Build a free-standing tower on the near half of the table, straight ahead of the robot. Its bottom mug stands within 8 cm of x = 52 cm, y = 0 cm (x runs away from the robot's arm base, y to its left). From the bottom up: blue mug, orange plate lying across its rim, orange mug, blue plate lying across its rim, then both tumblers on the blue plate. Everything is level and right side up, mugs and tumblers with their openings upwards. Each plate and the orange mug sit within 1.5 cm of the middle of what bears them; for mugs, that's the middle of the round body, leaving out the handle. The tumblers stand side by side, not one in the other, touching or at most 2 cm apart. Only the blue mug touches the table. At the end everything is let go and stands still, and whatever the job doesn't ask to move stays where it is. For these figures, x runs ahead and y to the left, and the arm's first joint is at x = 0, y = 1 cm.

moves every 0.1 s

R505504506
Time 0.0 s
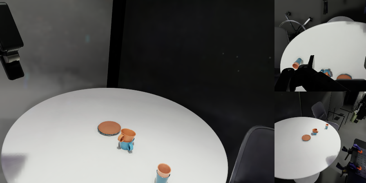C522 R448533319523597504417517552088e366456218

R510508512
R519514522499500501500
R526520529498500503500
R528519530497500503500
R533520532496501504500
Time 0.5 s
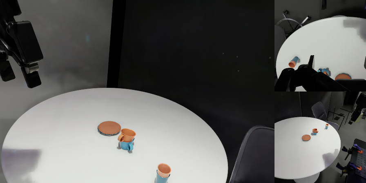C522 R452539326521598504416516551088e372450226

R536520534496501505500
R538519535496501505500
R539521537496500506500
R540522538495500506500
R539522538495499506500
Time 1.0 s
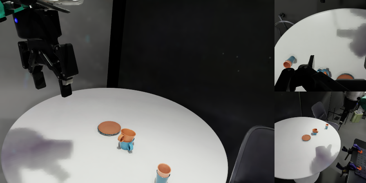C522 R462547337514599500415512552088e386440245

R539523539496499506500
R539523539496499506500
R538523539497499506500
R537523540497499506500
R537524540498499507500
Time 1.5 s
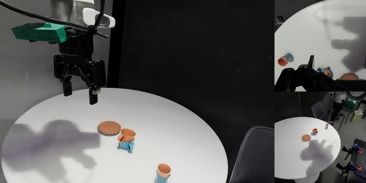C522 R473555348508599494415510551088e402439265

R536524539498499507500
R536525539497499507500
R536525539497499507500
R534524537496499507500
R533524537496499508500
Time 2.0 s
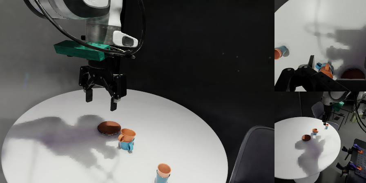C522 R483565361502600491414507550088e415444282

R533524537496500508500
R533524536497500508500
R533525536497500508500
R533527536497499508500
R532527536496499508500
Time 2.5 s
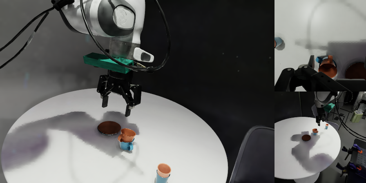C522 R493574372496599487414503551088e427455297

R531528537497500507500
R529528536497500507500
R526526533498500507500
R521519526499499506500
R518516522500499505500
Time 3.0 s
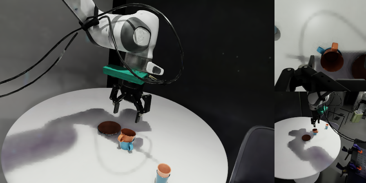C522 R501584381491598483414501551088e436469308

R514513518500499504500
R511511515501500503500
R509509514501500503500
R507508511501500503500
R505505509501500503500
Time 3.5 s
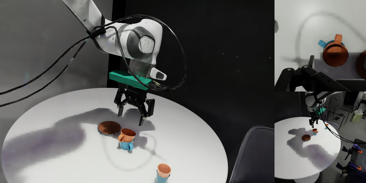C522 R505589385490598483414501551088e440476312

R504505507501500503500
R503505506501500503500
R502506506501500503500
R502506505501500503500
R501503505501500503500
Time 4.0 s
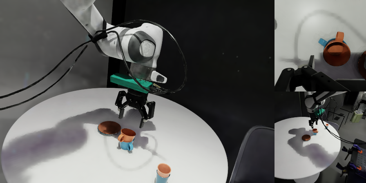C522 R506592386490598482414500551088e441478313

R501501504501500503500
R501499504501500503500
R501498504501500503500
R500498503501500503500
R500498503501500503500
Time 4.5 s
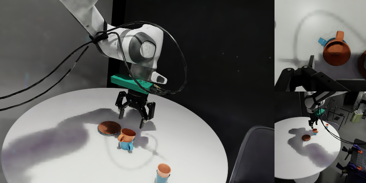C522 R506592386489598482414500551088e441479313

R501498503
R501499502
hold
hold
hold
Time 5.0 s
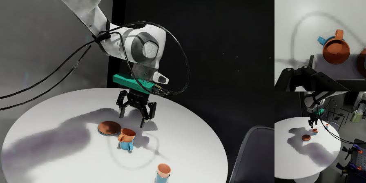C522 R506592387487598483414498551088e442480313

hold
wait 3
R499507498501500500500
R498515498502500501500
R498515497
R499519497
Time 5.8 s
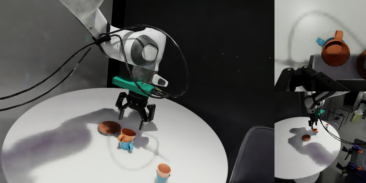C522 R505594387486598483414496551088e443481313

R499519498503500500500
R499518498504500500500
R498516498503500500500
R498514498
R498510498
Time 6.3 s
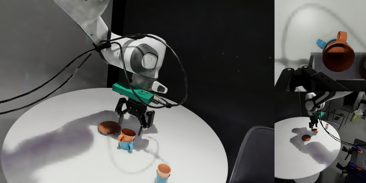C522 R505600386485598484414495551088e444483314

R498510499
R498510499
R499510499
R499509499
R499506499
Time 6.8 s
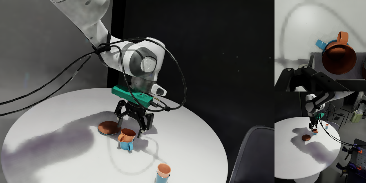C522 R505602386485598484414495551088e444484314

R499504499
R499503499
R499503499
R499503499
R499502498
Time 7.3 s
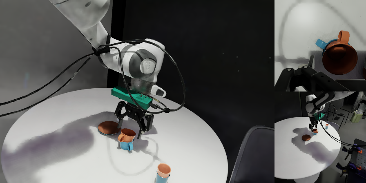C522 R505603386485598485414495551088e444484314

R499500498
R499498498501500500460
R499496498501500500460
R498495498501500500460
R498496499500500500460
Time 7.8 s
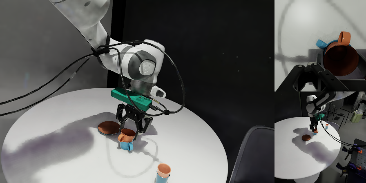C522 R505604386485598487414494551063e444483313

R499497499500500500460
R499499500500500500460
R500501500500500500460
R500502500500500500460
hold
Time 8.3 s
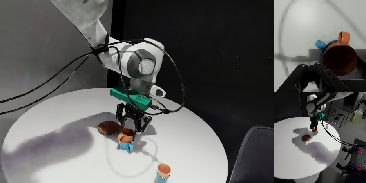C522 R505603385485598487414494551059e444482313

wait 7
R502493502
R503485503
R503470498500498499490
R502456493501497498490
R495463477502493497490
R487475460502489497490
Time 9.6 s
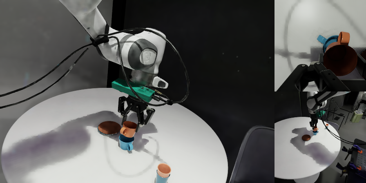C522 R506594385488599490412494547059e442477310

R481489449503487496490
R478502444504486495490
R476508443504485494490
R475510444504485494490
R477512449504485494490
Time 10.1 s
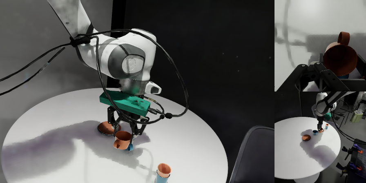C522 R500597369494600495405496532059e437464301

R480511456504486494490
R484510463503488495490
R487507472503490496490
R492507481502493497490
R495506488501495498490
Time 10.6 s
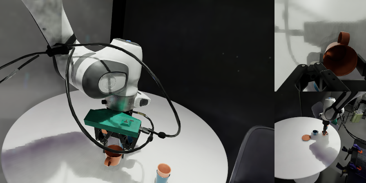C522 R495603358498600500402498521059e435459296

R498506493500497498490
R500506496500497498490
R501506497
R502505498
R503506499
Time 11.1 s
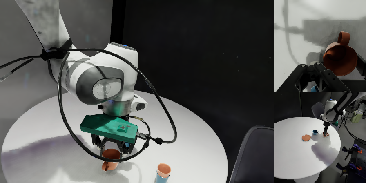C522 R494606356499600501402499520059e436459296

R504508500
R504509501
R505508501
R505506501
R505504501
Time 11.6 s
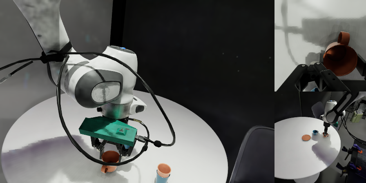C522 R493607356499600501402499520059e436459296

R505503501
R505502501
R505502502
R504502502
R503502503
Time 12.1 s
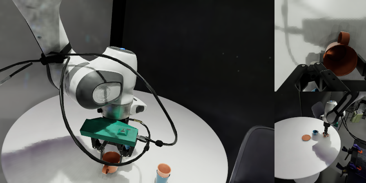C522 R494608356500600500402500518059e437460296

R502501503
R502501503
hold
hold
hold
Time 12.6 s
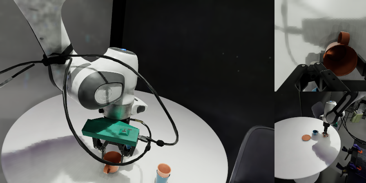C522 R495608357500600500402500518059e437460297

hold
hold
hold
hold
hold
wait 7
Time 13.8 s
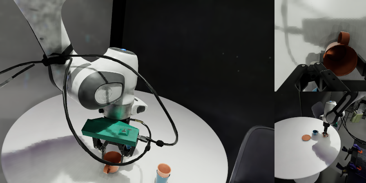C522 R495608357500600500402500519059e437461297

R499499499499500500522
R499499499499500501522
R499499499499500500522
R500499500500500500515
R500498500500500500506
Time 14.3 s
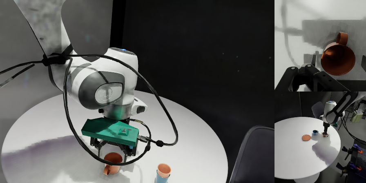C522 R495608356500600500402500518081e437460297

hold
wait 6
R499492500
R499486500
R502475507500499500500
R504467514500497500500
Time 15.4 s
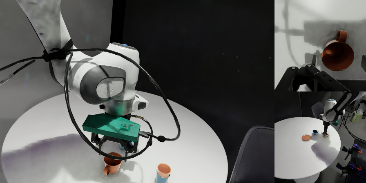C522 R495604357500600499402500518080e436459296

R508474527500491500508
R511484538501485500508
R511496536500483500506
R514508539500481500500
R516516539500481500500
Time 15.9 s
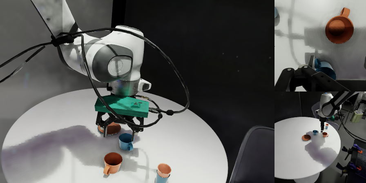C522 R498596368501600500400501504088e435459296

R517520539500482501500
R514519529500487501500
R513518526500488501500
R512516523500489500500
R511514522500489500500
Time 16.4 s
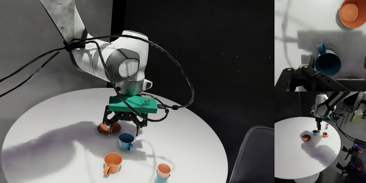C522 R501598377500600500400500490088e440465301

R510513521500490500500
R508513519500491500500
R507513515500493501500
R506513514500494501500
R506513513500494501500
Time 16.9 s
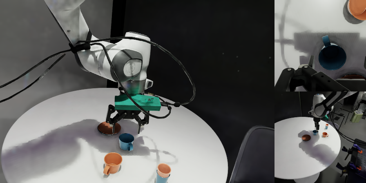C522 R503599382500600499401500484088e441469303

R506513514500495500500
R506512513500495500500
R504512511501496500500
R504511508501496500500
R503511506500496500500
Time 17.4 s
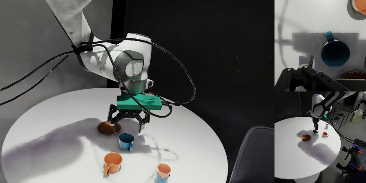C522 R504600384500600499402500483088e442471305

R503510505500497500500
R502510505500497500500
R502510505500497500500
R502509504
R502507503
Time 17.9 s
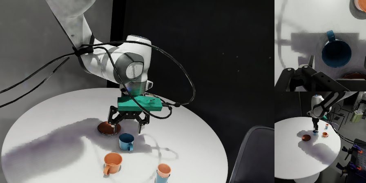C522 R504602385500600499402500480088e443472305

R502504502
R502500501
R501498500
R501498500
hold
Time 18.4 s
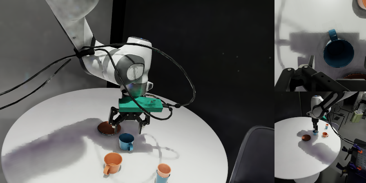C522 R505603386500600499402500480088e444473306

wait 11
R499499499
R498505498
R498509498
R498510498
R498512499
R499513500
R500515500
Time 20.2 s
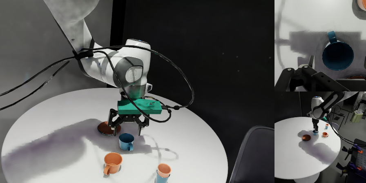C522 R504605385500600499402500480088e444473306

R500516501
R500517501
R500517501
R501514501
R501510502
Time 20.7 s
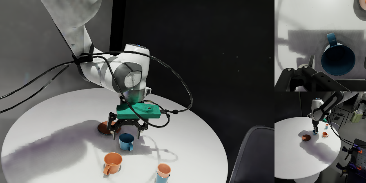C522 R504608384500600499402500479088e444475307

R501507502
R501506502
R501506502
R501506502
R501505502
R501504502
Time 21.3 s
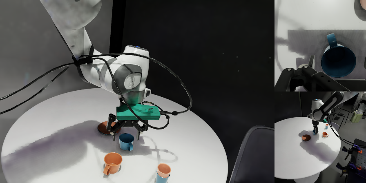C522 R504609384500600499402500479088e444475307

R502503502501500500460
R502501503501501500460
R502500502501501500460
R501499502500501500460
R501499501500501500460
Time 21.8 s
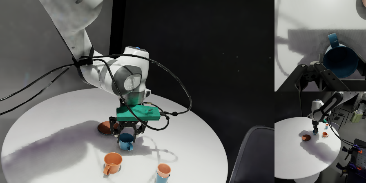C522 R504610385501600500402501479059e445476307

R500500500500500500460
R500500500500500500460
R500500500500500500460
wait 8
R498492499
R497484499
R484479493
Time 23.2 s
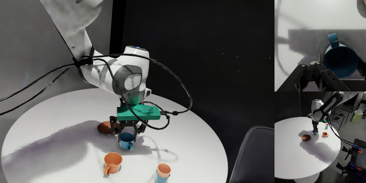C522 R505609386501600500402501480059e444475307

R470474487
R463475482
R455477476
R451481472
R447484469
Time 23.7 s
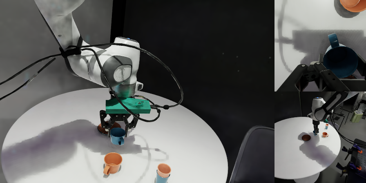C522 R494604383500600501402500480059e440468304

R458487473
R457488473
R456489473
R451490471
R460491475
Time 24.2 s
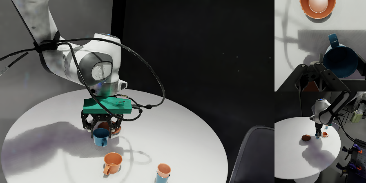C522 R480603377500600500402500479059e433461301

R461494475
R464496476
R466498477
R469498478
R476501482500500500490
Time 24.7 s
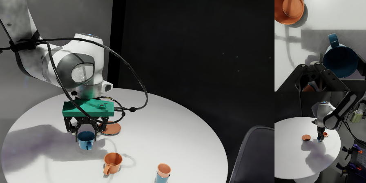C522 R468604373500600500402499479059e429457299

R483503485
R489504487
R491505489
R492505491
R494504492
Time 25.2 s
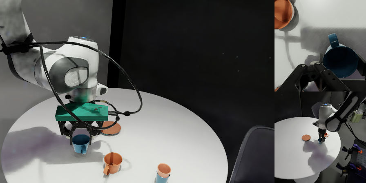C522 R465606370499600500402499479059e429457299

R495505493
R496507494
R497508494
R497507495
R497505495
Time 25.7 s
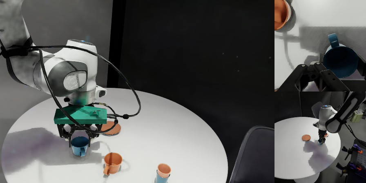C522 R465609370499600500402499479059e429458300

R498502495
R499500495
R499500495
R499499495
R498499495
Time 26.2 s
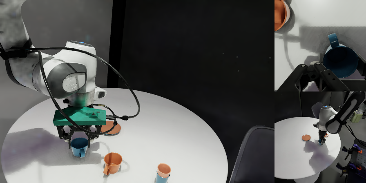C522 R464610370499600500402499479059e429458300

R499498496
R499497497
R500496498
R500496499
R500497499
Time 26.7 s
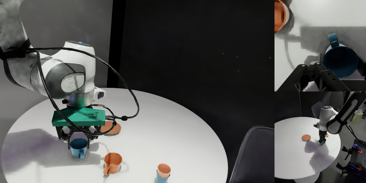C522 R464609369500600500402500479059e429458300

R500498499
hold
hold
hold
hold
R500501500499500500521
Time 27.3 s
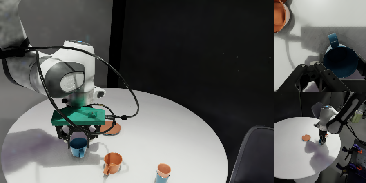C522 R464609369500600500402500479059e428457300

R500501500499500500521
R500501501499500500521
R500501501499500500515
R500501500500500500506
hold
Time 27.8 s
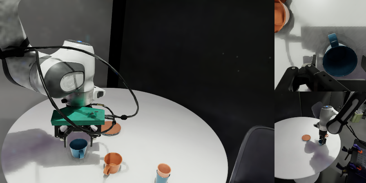C522 R464609369500600500402500479080e428457300

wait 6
R500493501
R500485501
R502474511500500499500
R503464522500500497500
R505470536501500495460
R505480546502500492460
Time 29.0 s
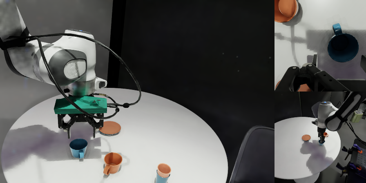C522 R466601375504600501402504479073e425455299

R506493550502500491460
R505502538501500494460
R507510540500501494464
R510514542501501493474
R512515545501501492484
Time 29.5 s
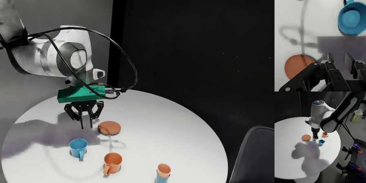C522 R467600388514599503403514480025e423458305

R510514539501500494494
R508513536501500495500
R509512532501500495500
R509510529501500495500
R507509525501500496500
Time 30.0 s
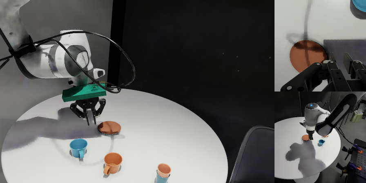C522 R469602398521598504404521480022e422464312

R506509522500500497500
R505508518
R505507516
R504507515500500498500
R504507515
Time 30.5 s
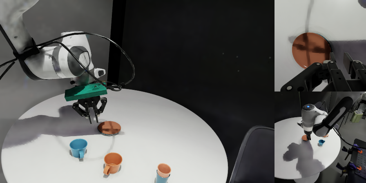C522 R470603403523597505405523480022e422467315

R503507515
R503507513
R503506510
R503505507
R502505506
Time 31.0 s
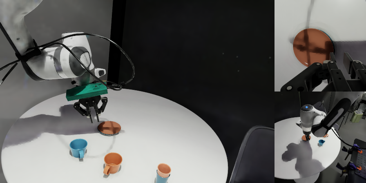C522 R470604405524597505405524480022e422468316

R501505505
R501504504
R500504503
R500502502
hold
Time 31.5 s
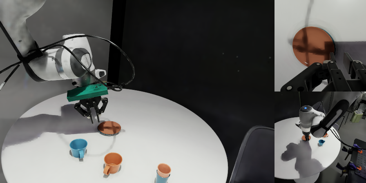C522 R471605406524597504405524480022e422470317

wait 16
R501504499
R502509499
R502510499
R503513499
R503515501
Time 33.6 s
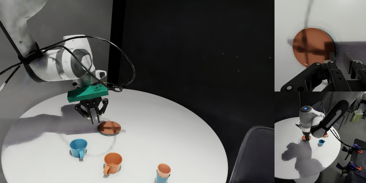C522 R471606406524597504405524480022e422470318

R503516502
R504517503
R505517505
R505516507
R505513509
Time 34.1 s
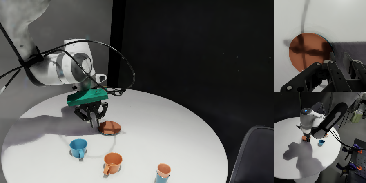C522 R471610404523597502405523480022e423472319

R505511510
R505508510
R505507510
R505507510
R504507510
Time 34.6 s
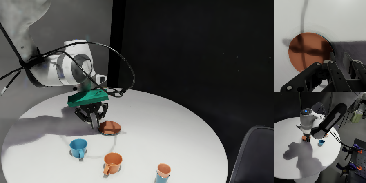C522 R472610405523597503405524480022e423473319

R504507508
R503506506
R502503503
R501501502
R501499500500500500478
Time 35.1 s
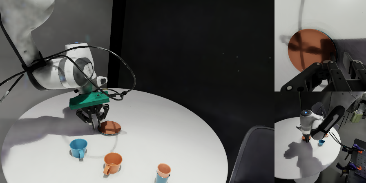C522 R472613407524597505405524480021e424475320

R501498499500500500478
R500498498500500500480
R500498498500500500490
R500499498
R500499498
R499499498
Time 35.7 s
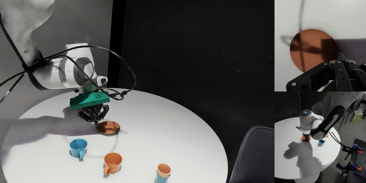C522 R473612407524597505405524480003e424475320

R499499498
R498499498
R498499499
R498499499
R498499499
R498499498
R498499498
R498499498
R498499498
R498499498
R499499499
hold
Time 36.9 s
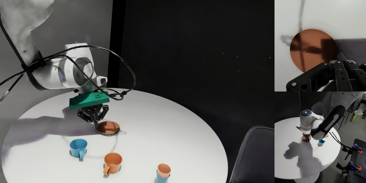C522 R472612406524597505405524480003e423474320

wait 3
R500492500
R500485500
R495474491500501500498
R490465480
R483466467498503501498
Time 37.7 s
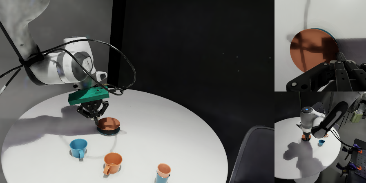C522 R472606405524597506405525481003e422470317

R478469457498504501498
R477475454498504501498
R476480452498504501498
R475484452498504501498
R476486456499503500498
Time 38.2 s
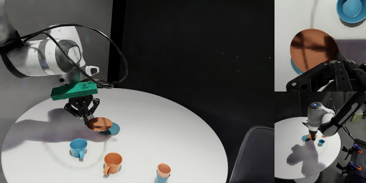C522 R464598390522597503404523485003e418458307

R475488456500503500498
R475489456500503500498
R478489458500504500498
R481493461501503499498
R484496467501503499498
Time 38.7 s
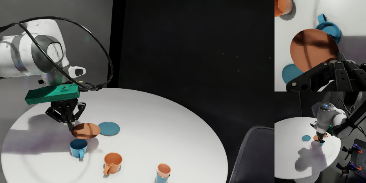C522 R455596375522598502403522488001e413451298

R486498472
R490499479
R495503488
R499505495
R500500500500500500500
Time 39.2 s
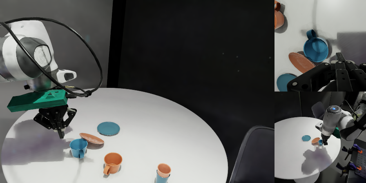C522 R451598367522598502403522489000e412448294

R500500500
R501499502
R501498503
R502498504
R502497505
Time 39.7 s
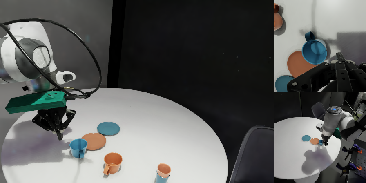C522 R451599366521598501403521489000e411448294

R502497505
R504491509
R505485512501501500500
R510490525500508499522
R514498535500514499522
R513504532499514499519
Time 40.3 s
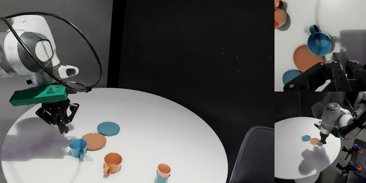C522 R452594371522597503403522496017e411448294

R513515536498516499510
R513523536497517499500
R514526535497517499500
R514526534497516499500
R513524529497514499500
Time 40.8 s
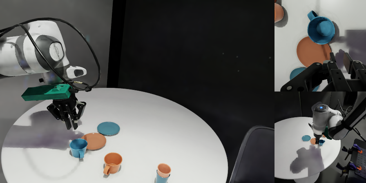C522 R455598381523597499404523513022e412454303

R511521525497512499500
R510518521498510500500
R508515518498508500500
R507513514497507500500
R506512512497506500500
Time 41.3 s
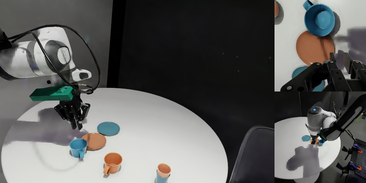C522 R458602387524597497405524522022e413458309

R505512512497505500500
R505513513498504500500
R505512511497504500500
R504511509497503500500
R503510507497503500500
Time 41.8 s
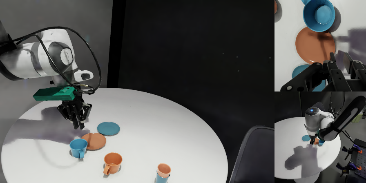C522 R459603389524597496406524524022e414460311

R502509505498503500500
R502508504498503500500
R502508504498502500500
R502507504
R501506503
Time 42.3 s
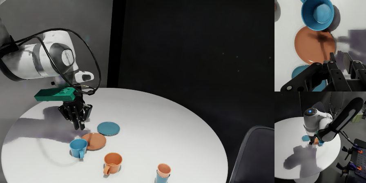C522 R459605390524597494406525525022e414462313

R501504502
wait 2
R500498499
R500498498
R499498498
R499498498
R499498498
R499498498
R499498498
R499498498
R499498498
R499498498
R499498498
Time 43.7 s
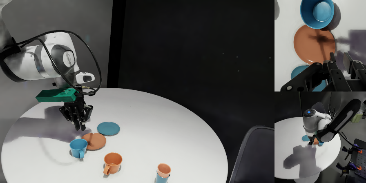C522 R459606391524597494407525526022e414463314

R499498498
R499499498
hold
hold
hold
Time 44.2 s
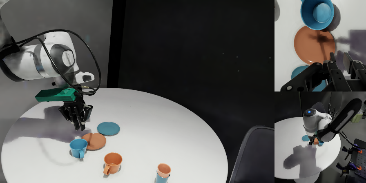C522 R459605390524597494407525526022e414462313

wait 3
R501506498
R502511497
R502512497
R503515499500500500500
R505516501
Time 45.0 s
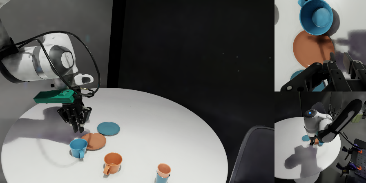C522 R458607388523597492406525525022e414463313

R506517503
R507518504
R508517505
R508517506
R508517507
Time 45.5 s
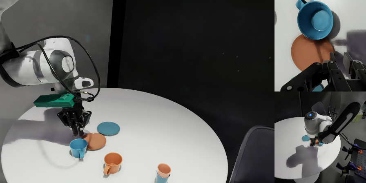C522 R459610387523597491406525525022e414464315

R508515508
R508513508
R508510509
R508509509
R507508509
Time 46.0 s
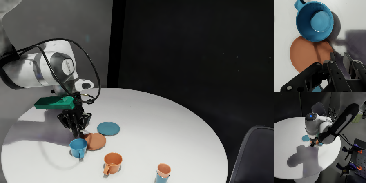C522 R459611387523597492406524525022e414465316

R507508509
R507508508
R506506506
R504504505
R502501503
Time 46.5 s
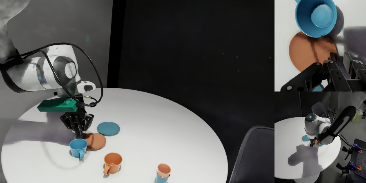C522 R461614389523597493406524525022e415467317

hold
R499499499500500500478
R498499498500501500478
R498499498500501501481
R498499498500501501491
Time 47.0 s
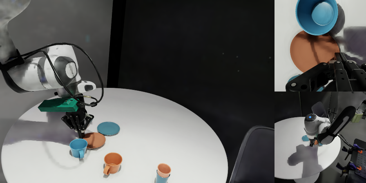C522 R461614389524597494406525525005e415467317

R498499498
R498499498
R498499498
R498499498
R498499498
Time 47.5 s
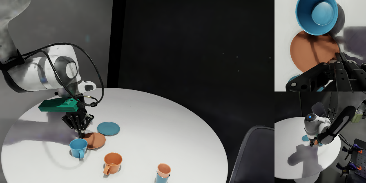C522 R461614389523597494406524525004e416467317

R498499498
R498499498
R498499498
R498499498
R498499498
R498499498
R498499498
R498499498
R499499498
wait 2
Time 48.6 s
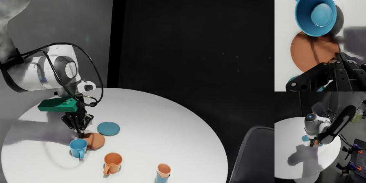C522 R461613389523597493406524526004e416467317

hold
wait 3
R502492503
R503485506
R505470511
R507457516
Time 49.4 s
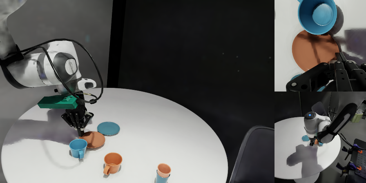C522 R461610389523597493407524527003e415465315

R503451507
R499450496
R491464479
R484477465
R485488466
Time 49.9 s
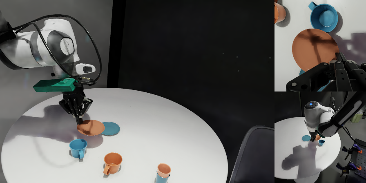C522 R459596385522597492407524527003e413456307

R485495466
R487499471501498498497
R488501475502498497497
R492500483503498497497
R495503490503498497497
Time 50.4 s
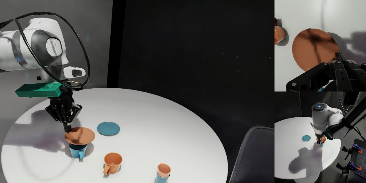C522 R453597374521597490406523525003e411452301

R498506496504499497497
R501508499504499497497
R502508501503499497497
R503508503503499497497
R504506506503499497497
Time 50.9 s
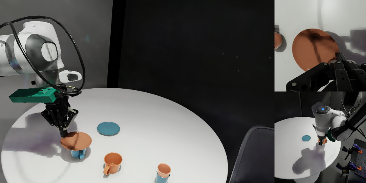C522 R452599370521597490406523525003e411451300

R504507508503499497497
R505509509503499497497
R505511509503499497497
R505510510503499497497
R506508510503500497497
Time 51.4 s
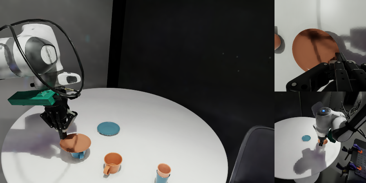C522 R451601370521597491406523525003e411452301

R506506510503500497497
R506505510503499497497
R506504511503499497497
R506504511503499497497
R505504509
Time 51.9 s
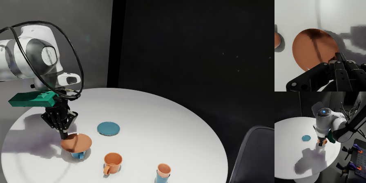C522 R452602371523597492406524526003e411452301

R504503507
R503502505
R502500504
R501500503
hold
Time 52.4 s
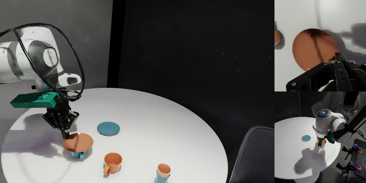C522 R453602372524597493407525526003e411453303

hold
hold
hold
hold
R500500499499500500514
R500500499499500500514
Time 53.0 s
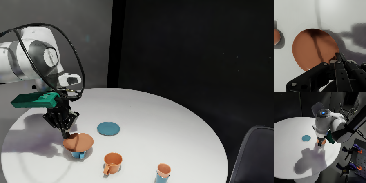C522 R453602372524597494407525526008e411453303

R500500499499500500514
hold
hold
hold
hold
hold
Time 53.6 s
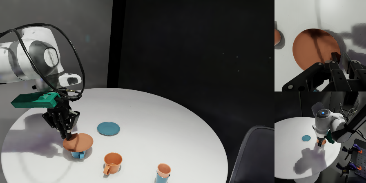C522 R453602372524597493407525526017e411453303

hold
hold
hold
R498493500
R497486500
R510480495501500502540
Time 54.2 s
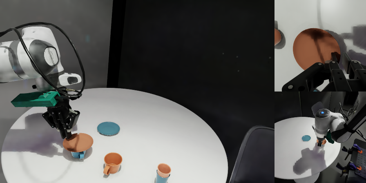C522 R453602373525597492407526525019e411453302

R522475490502500504540
R535480483502500507540
R543487479502500509540
R543494477503499509540
R542500479503499509540
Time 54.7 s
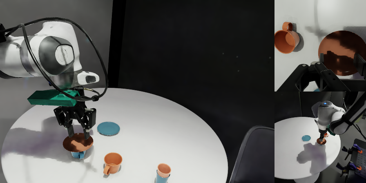C522 R467597367518598493406519527062e416452298

R541503483504499510531
R540506487505499509522
R542509488505498509513
R541511489505498509500
R537511492505499508500
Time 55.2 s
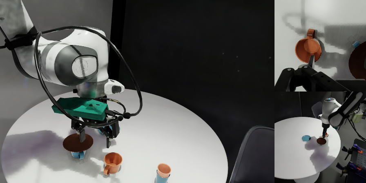C522 R482599360508600496404509527088e424453296

R528509495504499506500
R523508497503499505500
R518506498503499505500
R516505498503499505500
R516504498502499504500
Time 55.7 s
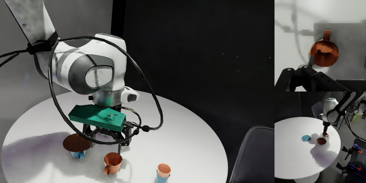C522 R490601358503600497404504526088e430456296

R515503497502500503500
R511503499502500503500
R510503499502500503500
R510502499502499503500
R511502498502499502500
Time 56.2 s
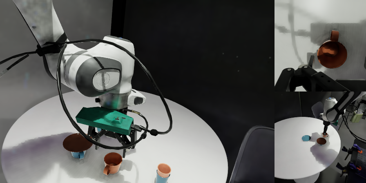C522 R493602357501600497404502526088e433457296

R510502498503500502500
R507502499503500502500
R505502500
R504501500
R503501501
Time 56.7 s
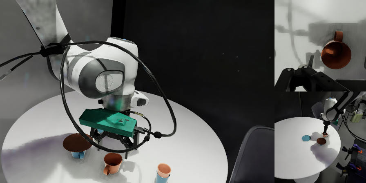C522 R495602356501600498404501526088e434457295

R503501501
R503501500
R503500500
R503500500
hold
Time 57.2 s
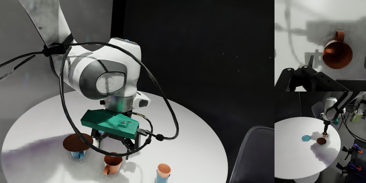C522 R495602356499600499404499526088e435458295

hold
hold
hold
hold
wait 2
R500506500
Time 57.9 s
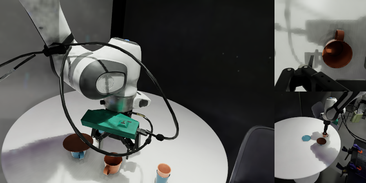C522 R495602356499600500403499526088e435458295

R500511500499500500500
R500512499
R500512500
R501511501
R501510501
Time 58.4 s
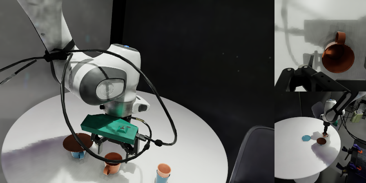C522 R495606356499600499403499526088e436460296

R501510501
R501507501
R501507501
R501507501
R501505501
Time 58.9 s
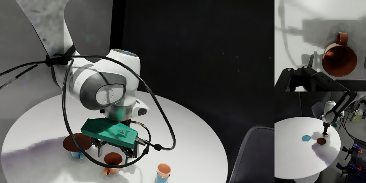C522 R495609356498600499404499526088e438461297

R501504501
R501502501
hold
hold
hold
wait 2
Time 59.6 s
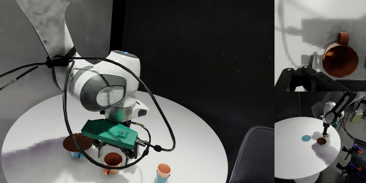C522 R495610357499600500403499526088e438462298

R500500499499500499460
R501500499499500499460
R501500498499500499460
R502500498499501499460
R502500498499501499460
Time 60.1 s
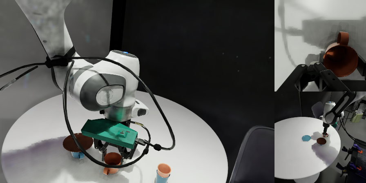C522 R495610357499600499403499526059e438462298

R501500499500501499460
R500500499500501500460
R499500499500500500460
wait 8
R499493499
R499485499
R491470503
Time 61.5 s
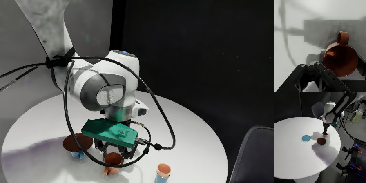C522 R496609357500600499403500526059e437461298

R483455506
R470451509
R459453511
R453460510
R450469509
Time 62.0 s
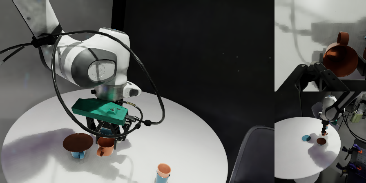C522 R487597363500600500403500526059e429455295

R449475509
R451479509
R454485508
R459489507
R465492505
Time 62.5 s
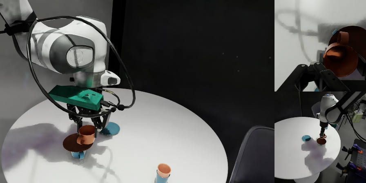C522 R471593368500600500403500526059e422451294

R473493503
R482498501
R489501499
R493503498
R495505500
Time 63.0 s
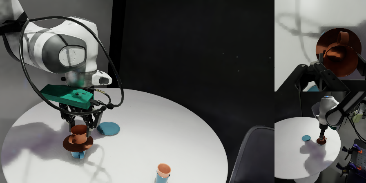C522 R465595369499600498403500526059e421451294

R495506501
R496508503
R497509503
R498508503
R498505503
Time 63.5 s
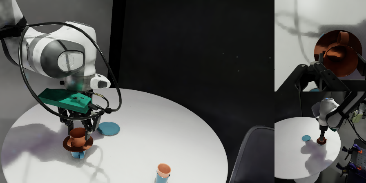C522 R464598368499600498403500526059e421452295

R499502503
R499500503
R499498503
R499498503
R499498503
R499499502
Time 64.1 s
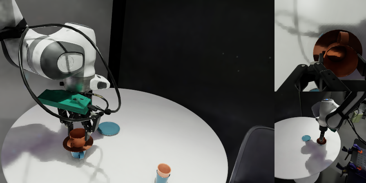C522 R464598369500600499403500526059e422452296

R500499502
hold
hold
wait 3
R501499500501500500521
R500499500501500500521
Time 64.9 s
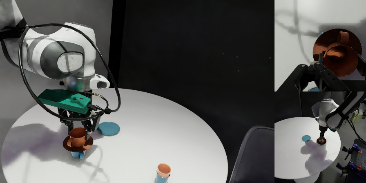C522 R464598369500600499403500526062e421452296

R500499500500500500521
R500500499500500500515
R500500499500500500505
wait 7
R500492499
R500484499
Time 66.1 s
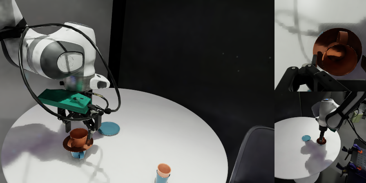C522 R464598370500600500403500526080e421452296

R501472508500500499500
R501461515
R502472527498500497460
R502486537497500495460
R502503544496500493460
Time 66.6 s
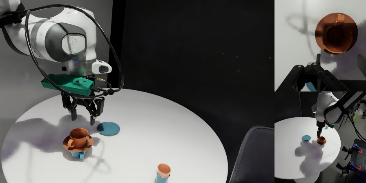C522 R466588377505600501403504526062e419450294

R501511534496501495460
R505521536495501495465
R509526537495501495474
R512528543495501494485
R510524535496501495494
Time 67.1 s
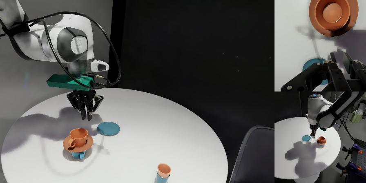C522 R466592390512599499404511526022e420457304

R510525537495500494500
R510525538495500494500
R511525539495500493500
R509522534496501494500
R509521530496501495500
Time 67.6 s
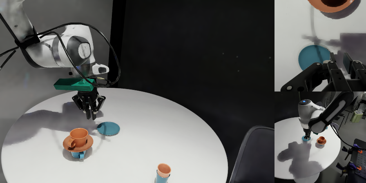C522 R467599402518598497405518526022e421465314

R509519525496501495500
R509516522496500496500
R508514520496500496500
R506513517497500496500
R506511513497500497500
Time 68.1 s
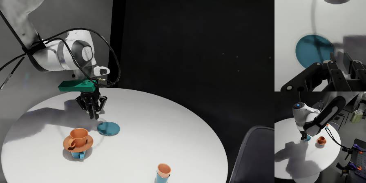C522 R469603409521598496406521526022e421472319

R505511511497500497500
R505510510497501498500
R505510510497501498500
R504510510497500498500
R503509508497500498500
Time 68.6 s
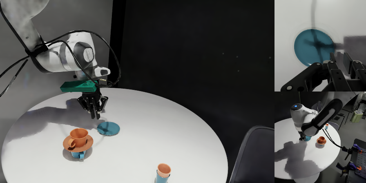C522 R469604412522597496406522526022e421475321

R502508506497500498500
R502507503497500498500
R503506502497500498500
R503506501497500499500
R503506501497500499500
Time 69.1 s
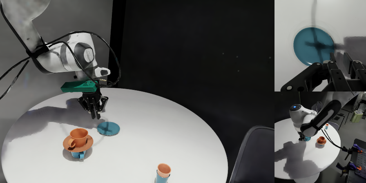C522 R470605413522597495406523526022e421476322

R502505501
R501504502
R500503501
hold
hold
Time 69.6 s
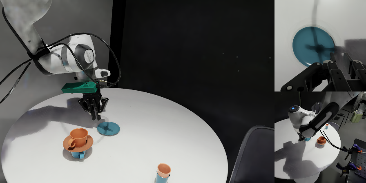C522 R470607413523597493406524525022e421478324

R500498499
R500498499
R500498499
R499499499
R499499498
R499499498
R499499498
R499499498
R499499498
R499499498
R499499498
R499499498
R499499498
R499499498
R501504498
R502509498
R502509498
R503512500
R504513501
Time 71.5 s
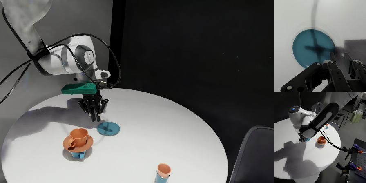C522 R470608412523597492406524525022e421478324

R505515503
R505517504
R505515505
R506515506
R506515507
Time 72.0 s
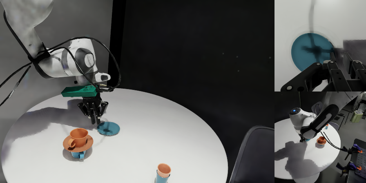C522 R470610410523597491406524525022e421479324

R506513508
R506512509
R505510509
R505508509
R505508510
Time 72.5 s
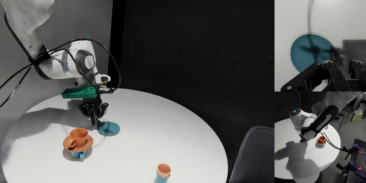C522 R470611410523597491406524525022e421480325

R505508510
R505507508
R504506507
R503503505
R501501503
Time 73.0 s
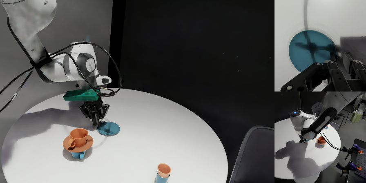C522 R472614412523597493406524525022e422482325

R500499502500500500478
R500498500500500500478
R499498499500501500481
R499499498499501500491
R499500498
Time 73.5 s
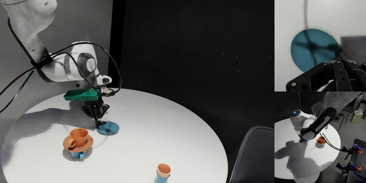C522 R472613413523597494406524526004e422482326

R499500498
R499500498
R499500498
R499500498
R499500498
R498500498
hold
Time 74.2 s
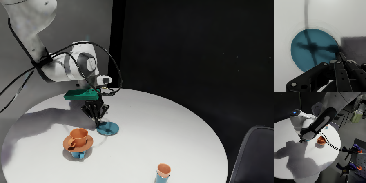C522 R472613413523597493406524526004e422482325

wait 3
R499492500
R499484499
R496467493
R493451486
R485441470
R477438453
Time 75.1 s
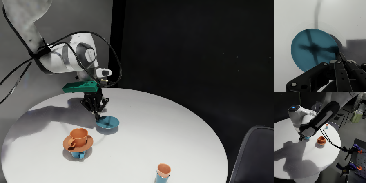C522 R471603411524597492407525526004e420476322

R472448443
R471458439500499502497
R472467439
R479478455
R479481458503499501497
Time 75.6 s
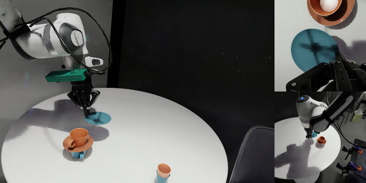C522 R463591395522597490406524526004e415459309

R479482459503499500497
R477481455503498500497
R481483465503498500497
R481485465504498500497
R482487467504499500497
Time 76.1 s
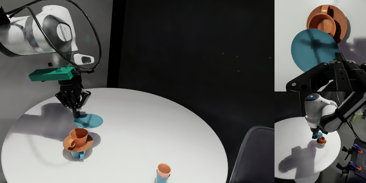C522 R458587382522597489406524525004e412452300

R482490467504499500497
R484491470504499500497
R487496477504499500497
R490500484504499500497
R493504489504499500497
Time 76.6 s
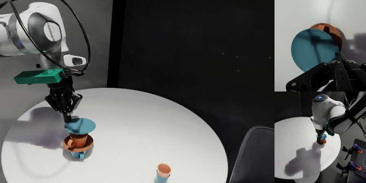C522 R453588374521597490406523526004e410448294

R495505492504498500497
R496505494504498499497
R498505496504499499497
R499505498503499499497
R499506500503499500497
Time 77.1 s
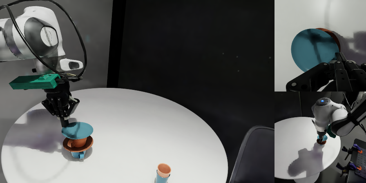C522 R452590372521597490406523526003e410448294

R500504501503499500497
R500503502503499500497
R500502502503499500497
R501501502504499500497
R501500502504499500497
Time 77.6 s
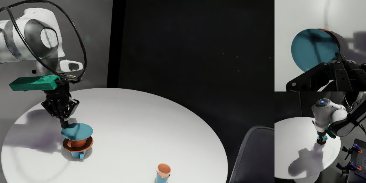C522 R452591372521597490406523526003e410448295

R501500502503499500497
hold
hold
hold
hold
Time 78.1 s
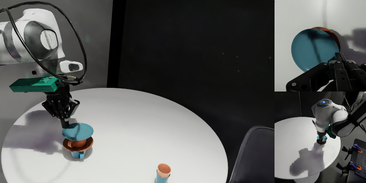C522 R452591372521597493406522526003e410448295

hold
hold
R499499499500500500514
R499499499500500500514
R499499499500500500514
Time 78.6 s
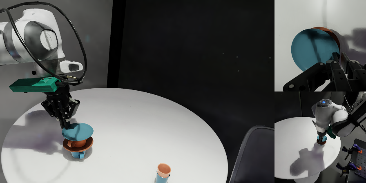C522 R452592372521597493406522525015e410448295

hold
hold
hold
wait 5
R499492500
R498484501
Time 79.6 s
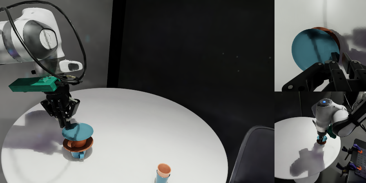C522 R452591372521597493406522526018e410448294

R511474496500500500540
R524467490500500501540
R537474484499500503540
R545484480500500505539
R547495479499500506529
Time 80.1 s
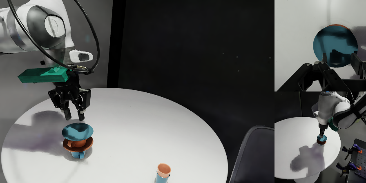C522 R463582369522597495406522526052e410445288

R534501484499499506521
R532505488500499506511
R534508492501499506500
R541510492501499506500
R536510496501499505500
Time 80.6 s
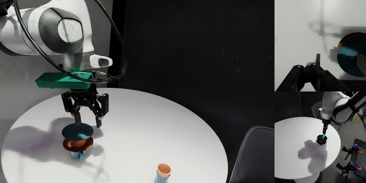C522 R475582362517598494405518527069e414446287

R539512497501499505500
R541514498502499505500
R546515497502499506500
R539514499502499505500
R542514499502499505500
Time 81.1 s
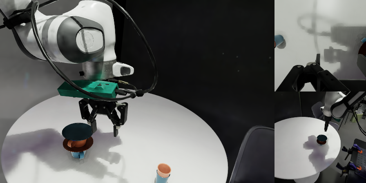C522 R489584357513599495405514527069e420448288

R543514499502499505500
R548515498502499505500
R540514499502499505500
R541515498501499505500
R542515497501499506500
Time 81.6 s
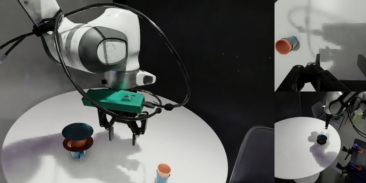C522 R503586353510599497404511527069e426451290

R545515496501499507500
R537514499501499506500
R538514498502499507500
R539515499502499507500
R540515498502499508500
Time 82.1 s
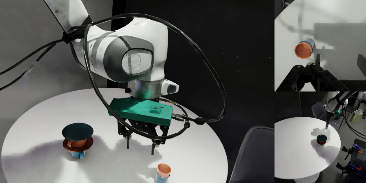C522 R516588348507600497404507527069e434455291

R535514500502499507500
R531514501502499506500
R526514504502499506500
R522513505502499506500
R519512505502499505500
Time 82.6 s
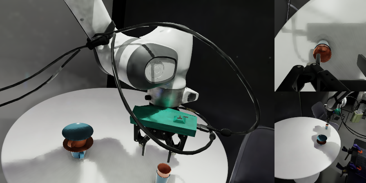C522 R527590345504600497404505527069e440460292

R517511505502498505500
R513511506502498505500
R511510506502499505500
R511510506502499505500
R511510506503499505500
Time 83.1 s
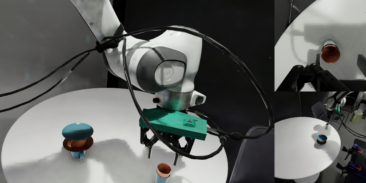C522 R531591344504600497404504527069e443462292

R512510505503499504500
R509510506503499504500
R506510506502499504500
R504509508502499504500
R502508508502499504500
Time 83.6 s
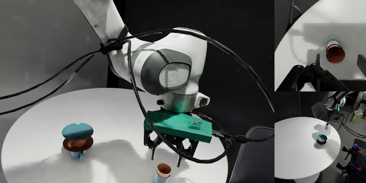C522 R533591344504600497404504527069e444463293

R502508508502499504500
R502508507502499504500
R503508506502499504500
R503506504502500503500
R502504502
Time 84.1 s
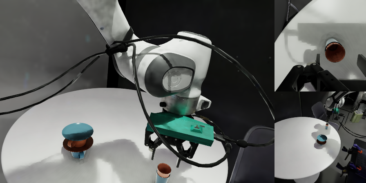C522 R533594345500600499404500526069e446465293

hold
hold
R498497500
R498497500
R498498499
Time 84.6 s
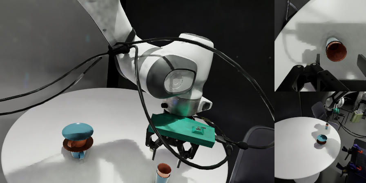C522 R534594346500600500404500526069e447466293

R498498498
R498498498
R498498498
R498498498
R498498498
R498498498
R498498498
R498499498
R498500498
R498500498
hold
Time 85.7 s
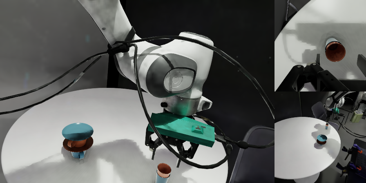C522 R533593346499600500404499526069e447465293

hold
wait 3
R502506501499500499500
R502511500
R502512501
R503515501
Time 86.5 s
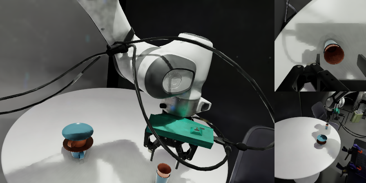C522 R532594345499600499404499526069e446465293

R505516502
R507517503
R508518503
R508516504
R508516504
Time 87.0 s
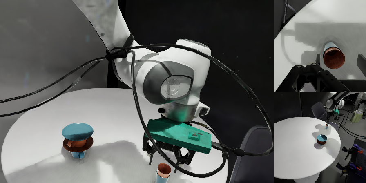C522 R532597344498600499404499527069e447466293

R508515504
R508513504
R508511505
R508509505
R508508505
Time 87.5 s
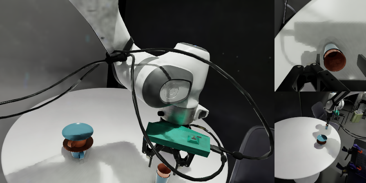C522 R532599344498600499404499527069e448467294

R508508505
R508508505
R508507504499500499460
R506505504499500499460
R506503503499500499460
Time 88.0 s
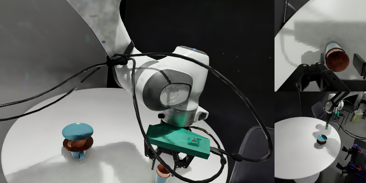C522 R533601345499600499404500526051e449469294

R504501502499500499460
R502499500499500500460
R501499499499500500460
R500499498499500500460
R499499498499500500460
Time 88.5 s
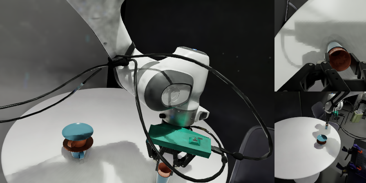C522 R534601346500600499404501526041e449469295

R498499498
R498499498
R498499498
R498499499
R498499499
R498499499
R498499499
R498499499
R498499499
R498499499
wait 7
R499491499
R499484500
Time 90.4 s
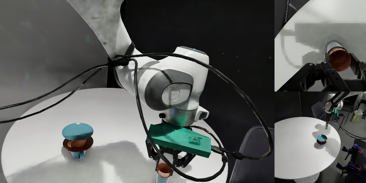C522 R534601345500600498403500526041e449469295

R498466500
R498452500
R481447504
R464447507
R451461509
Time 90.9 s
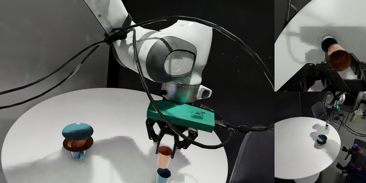C522 R530585347500600498404500526041e442461292

R444474510
R444484509
R447491508
R450493509
R453493510
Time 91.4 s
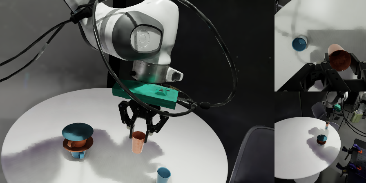C522 R510579351498600496404499526041e431452288

R454492511503500498490
R454492512503500498490
R454491512503500498490
R454491512503500497490
R454491513503500497490
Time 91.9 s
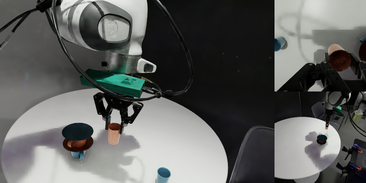C522 R492577355498600497404499526041e422447285

R455491513503500497490
R455492513503500498490
R455493513503500498490
R456493514503500498490
R459497514503500497490
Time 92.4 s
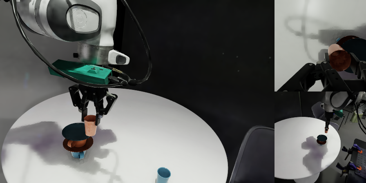C522 R474575359498600497404499526041e415444282

R464500513503500497490
R470502511503500497490
R477503510503500498490
R486506508503500498490
R493508508503500498490
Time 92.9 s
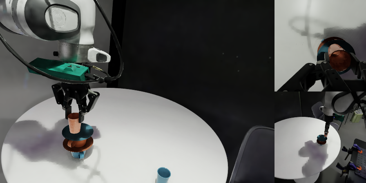C522 R463576361499600497403499526041e411443280

R497510507503500498490
R499510508503500498490
R499511509503500499490
R500511510
R502513510
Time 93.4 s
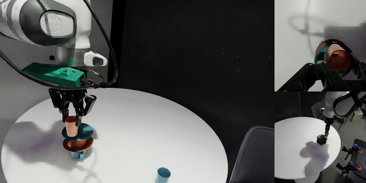C522 R461579360499600497403500526041e411443281

R503512511
R503510511
R503507511
R503505511
R503504511
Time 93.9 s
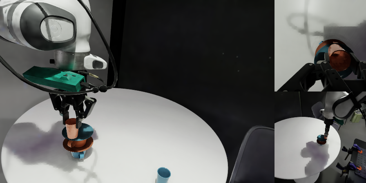C522 R462581361499600498403500526041e412443282

R502503509
R502503507
R502501505
R502500503
R502499502
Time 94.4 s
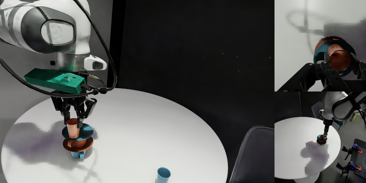C522 R462582363500600500403500526041e412444283

R501499502
hold
hold
hold
hold
hold
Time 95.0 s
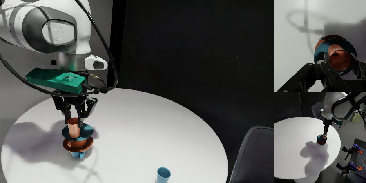C522 R462582363500600500403500526041e413444283

R500500499499500500520
R500499499499500500520
R500499499499500500520
R500499498499500500513
R500500498
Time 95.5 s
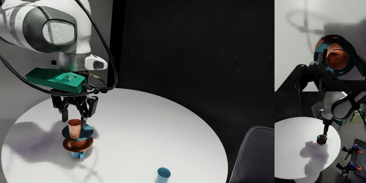C522 R462582363500600500404500526061e413444283

hold
hold
hold
hold
hold
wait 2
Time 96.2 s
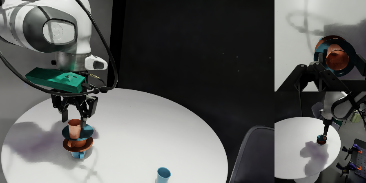C522 R462582363500600499404500526061e413444283

R500492499
R500485500
R509476497
R518467494
R530476490501500499508
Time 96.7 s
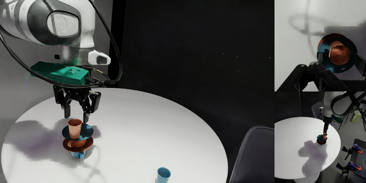C522 R465577363500600499404500528061e412444282

R539487487501499500508
R543500485501498500506
R545510485
R545517488500497501500
R545520491501497501500
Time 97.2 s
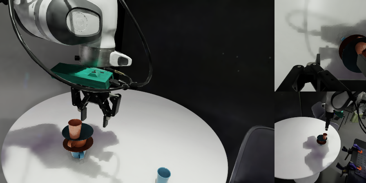C522 R480576357500600498404501529068e416444282

R546522493501497500500
R547522495501497500500
R547522496502497500500
R548522496502497499500
R549522496503497499500
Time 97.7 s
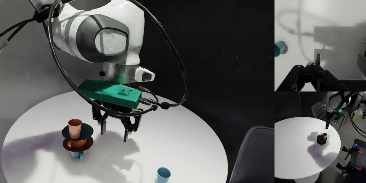C522 R496583352500600497404500529068e426449287

R548522496503497499500
R549522497503497500500
R549522497503497500500
R548521498503497500500
R548522497503498500500
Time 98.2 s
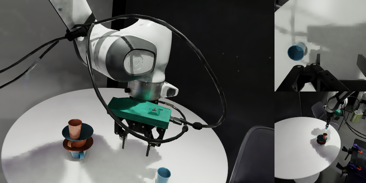C522 R513590348500600497404501528068e436456290

R546521498503498500500
R542519499503498500500
R532515501503498500500
R526512502502497500500
R521510503502497501500
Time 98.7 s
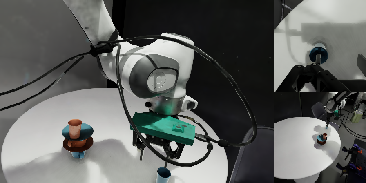C522 R526595346501600498404501528068e444462292

R519508502502497501500
R517507501502498501500
R515507501502498501500
R511506502502498501500
R509505502502498501500
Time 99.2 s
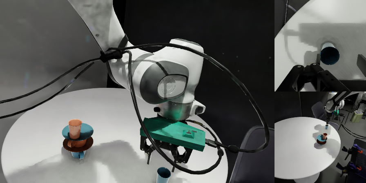C522 R531598345501600498404501528068e447466293

R509505502502498501500
R509504502502498501500
R509504501502497501500
R507503502502497501500
R504503502502498501500
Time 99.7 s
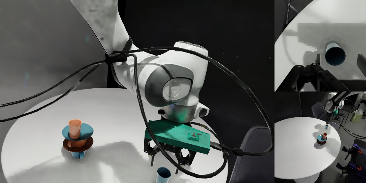C522 R534599344501600497404501528068e449467293

R502502503502498501500
R501502503502498501500
R501501503502498501500
R501501503502498501500
R501501502
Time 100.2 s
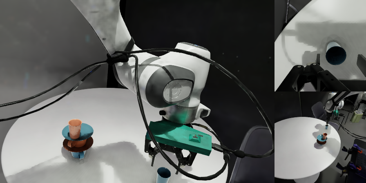C522 R534599345500600499404500528068e449468293

hold
hold
R499500502
R499500502
hold
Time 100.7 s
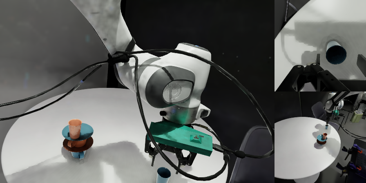C522 R534599345500600499403500526068e449468294

hold
hold
hold
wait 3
R500505500
R501510500
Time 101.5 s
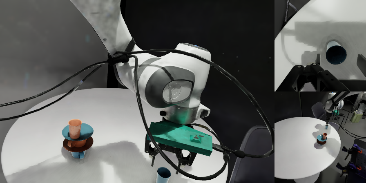C522 R534599345500600499403500526068e449468294

R501511500
R502512500
R503511501
R504511502
R505511502
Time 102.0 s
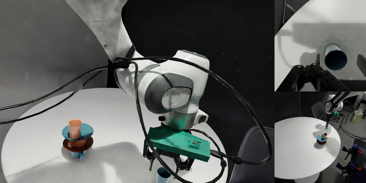C522 R533603344498600498404499526068e450470295

R506511503
R506511503
R506508503
R505505502
R505502502
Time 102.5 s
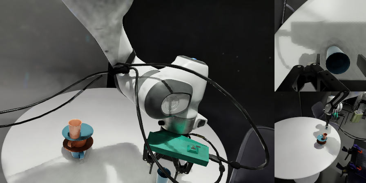C522 R533606345498600498404499526068e451472296

R505500502
R505500502
R504500502
R503501501501500498460
R502501500501500499460
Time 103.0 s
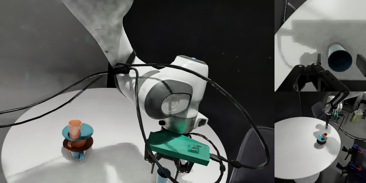C522 R535606345500600499404500526061e451472296

R500501499501500500460
R499501499500500500460
R498500500500500500460
R498500500500500500460
R498500500500500500460
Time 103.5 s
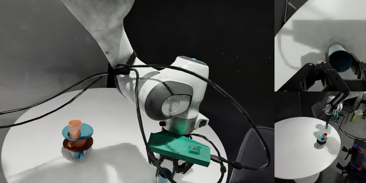C522 R535606345500600499404500527041e452472295

R498500500500500500460
R498500500
R498500500
R498500500
R498500499
R498500499
R498500499
R498500499
R498500499
R498500499
R498500499
R498500499
R498500499
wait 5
R500492499
R500484499
R496467501
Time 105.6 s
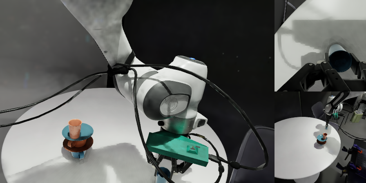C522 R534606345500600499404500527041e451471295

R492451504
R479439510
R467434515
R458444518
R453455519
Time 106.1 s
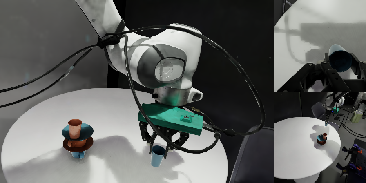C522 R526589351500600500404500527041e443462292

R455466517
R456474516
R458478515
R460479515
R460479517
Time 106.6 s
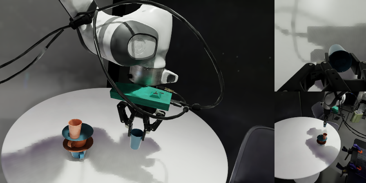C522 R509582358499600500404500526041e433454291

R459478518
R460478518
R460477518
R460477518
R461477518
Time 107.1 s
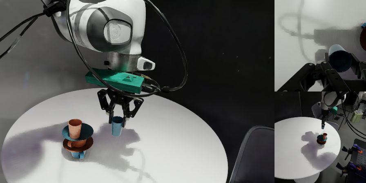C522 R494577365500600500404500526041e425450289

R461477518
R460478519
R461478518
R460481518
R459483518
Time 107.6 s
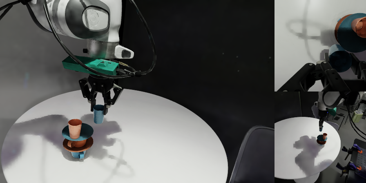C522 R478573373500600499404500526041e419447288

R460485518
R468497512
R477507507
R486514503
R495511503
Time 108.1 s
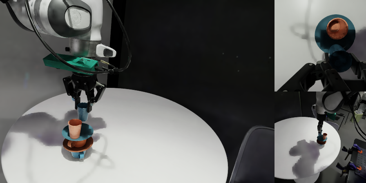C522 R465575375499600498404500526041e416446288

R500511504
R503510506
R504510507
R505510508
R505509508
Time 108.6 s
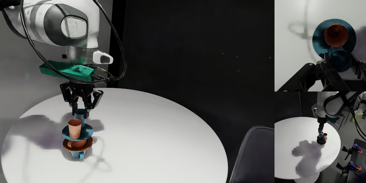C522 R464580373499600498404500526041e416447289

R506505509
R506505509
R506505509
R506505508
R507503508
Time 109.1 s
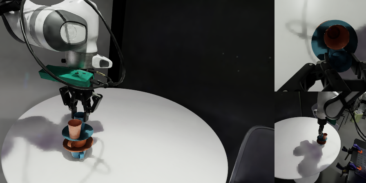C522 R464583373499600498404500526041e417448290

R507501509
R507499510
R507498510
R507498510
R507498510
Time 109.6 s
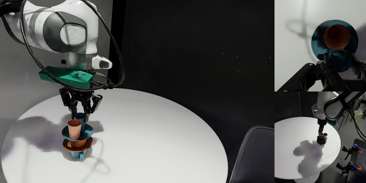C522 R464583373499600498404500526041e417448290

R507498509
R506498507
R505499506
R503500504
R501501502
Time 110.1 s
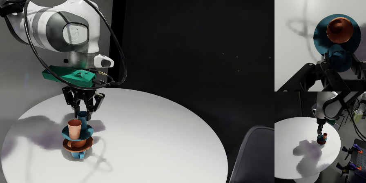C522 R466583375500600499404501527041e417448291

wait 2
R499499498
R499498498
R499498498
R499498498
R499498498
R499498498
R499498498
R499498498
R499498498
R499498499
R500498499
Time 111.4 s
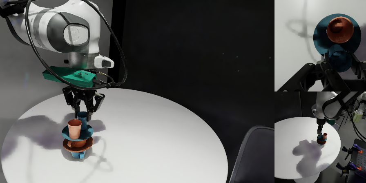C522 R465583375500600499404500527041e418449292

hold
hold
hold
hold
hold
hold
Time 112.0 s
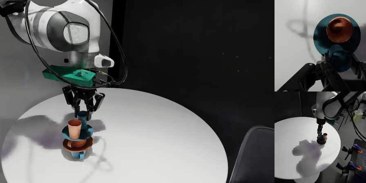C522 R465583375500600499404500527041e417448291

R500501499501500500520
R500501499501500500520
R500501499501500500520
R500501499501500500513
hold
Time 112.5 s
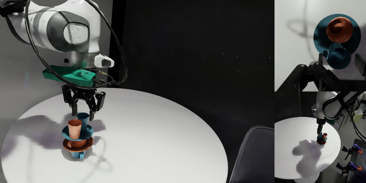C522 R466583375500600499404500527061e417448291

hold
hold
hold
hold
hold
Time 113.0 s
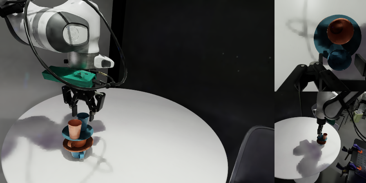C522 R466583375500600499404501527060e417448291

hold
hold
R499494501
R499488501
R498474501500499501528
R498462500499499501528
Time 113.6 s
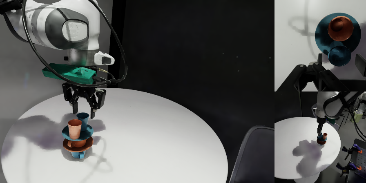C522 R466580375502600501404501527067e416447289

R492451491499499502526
R488443484499499502516
R484449478499499502507
R480458472
R480473473
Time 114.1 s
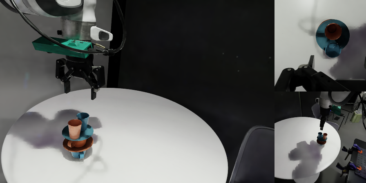C522 R464562370502600501404502527088e408442279

R482483476
R487492484
R491497490
R494499495498499502500
R496500498498499502500
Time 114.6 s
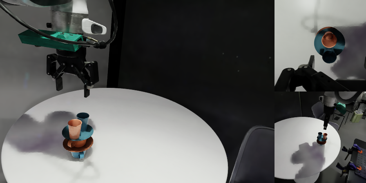C522 R461559365502600501404502527088e404440273

R497499499
R497499500
R498499501
R499498502
R500498503
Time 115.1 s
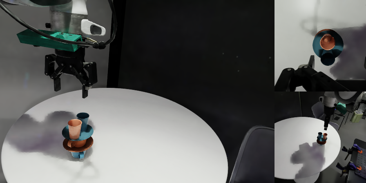C522 R459559365501600499404501526088e404440273

R501498503
R501499503
R501500502
R501501501
R501502501
R501502501
R500502501
R500502501
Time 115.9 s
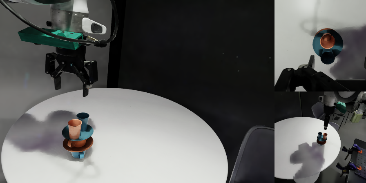C522 R460559365500600499404501526088e404440273

hold
hold
hold
hold
hold
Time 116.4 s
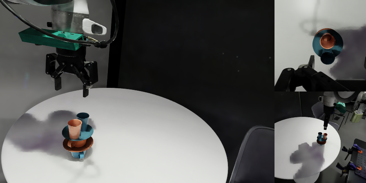C522 R460559365500600499404501526088e404440273

hold
hold
hold
hold
hold
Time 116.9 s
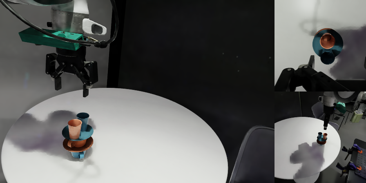C522 R460559365500600499404501526088e404440273

hold
hold
hold
hold
hold
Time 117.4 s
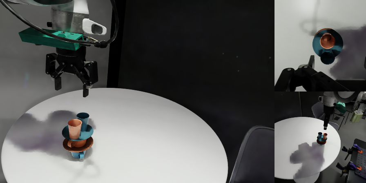C522 R460559365500600499404501526088e404440273

done
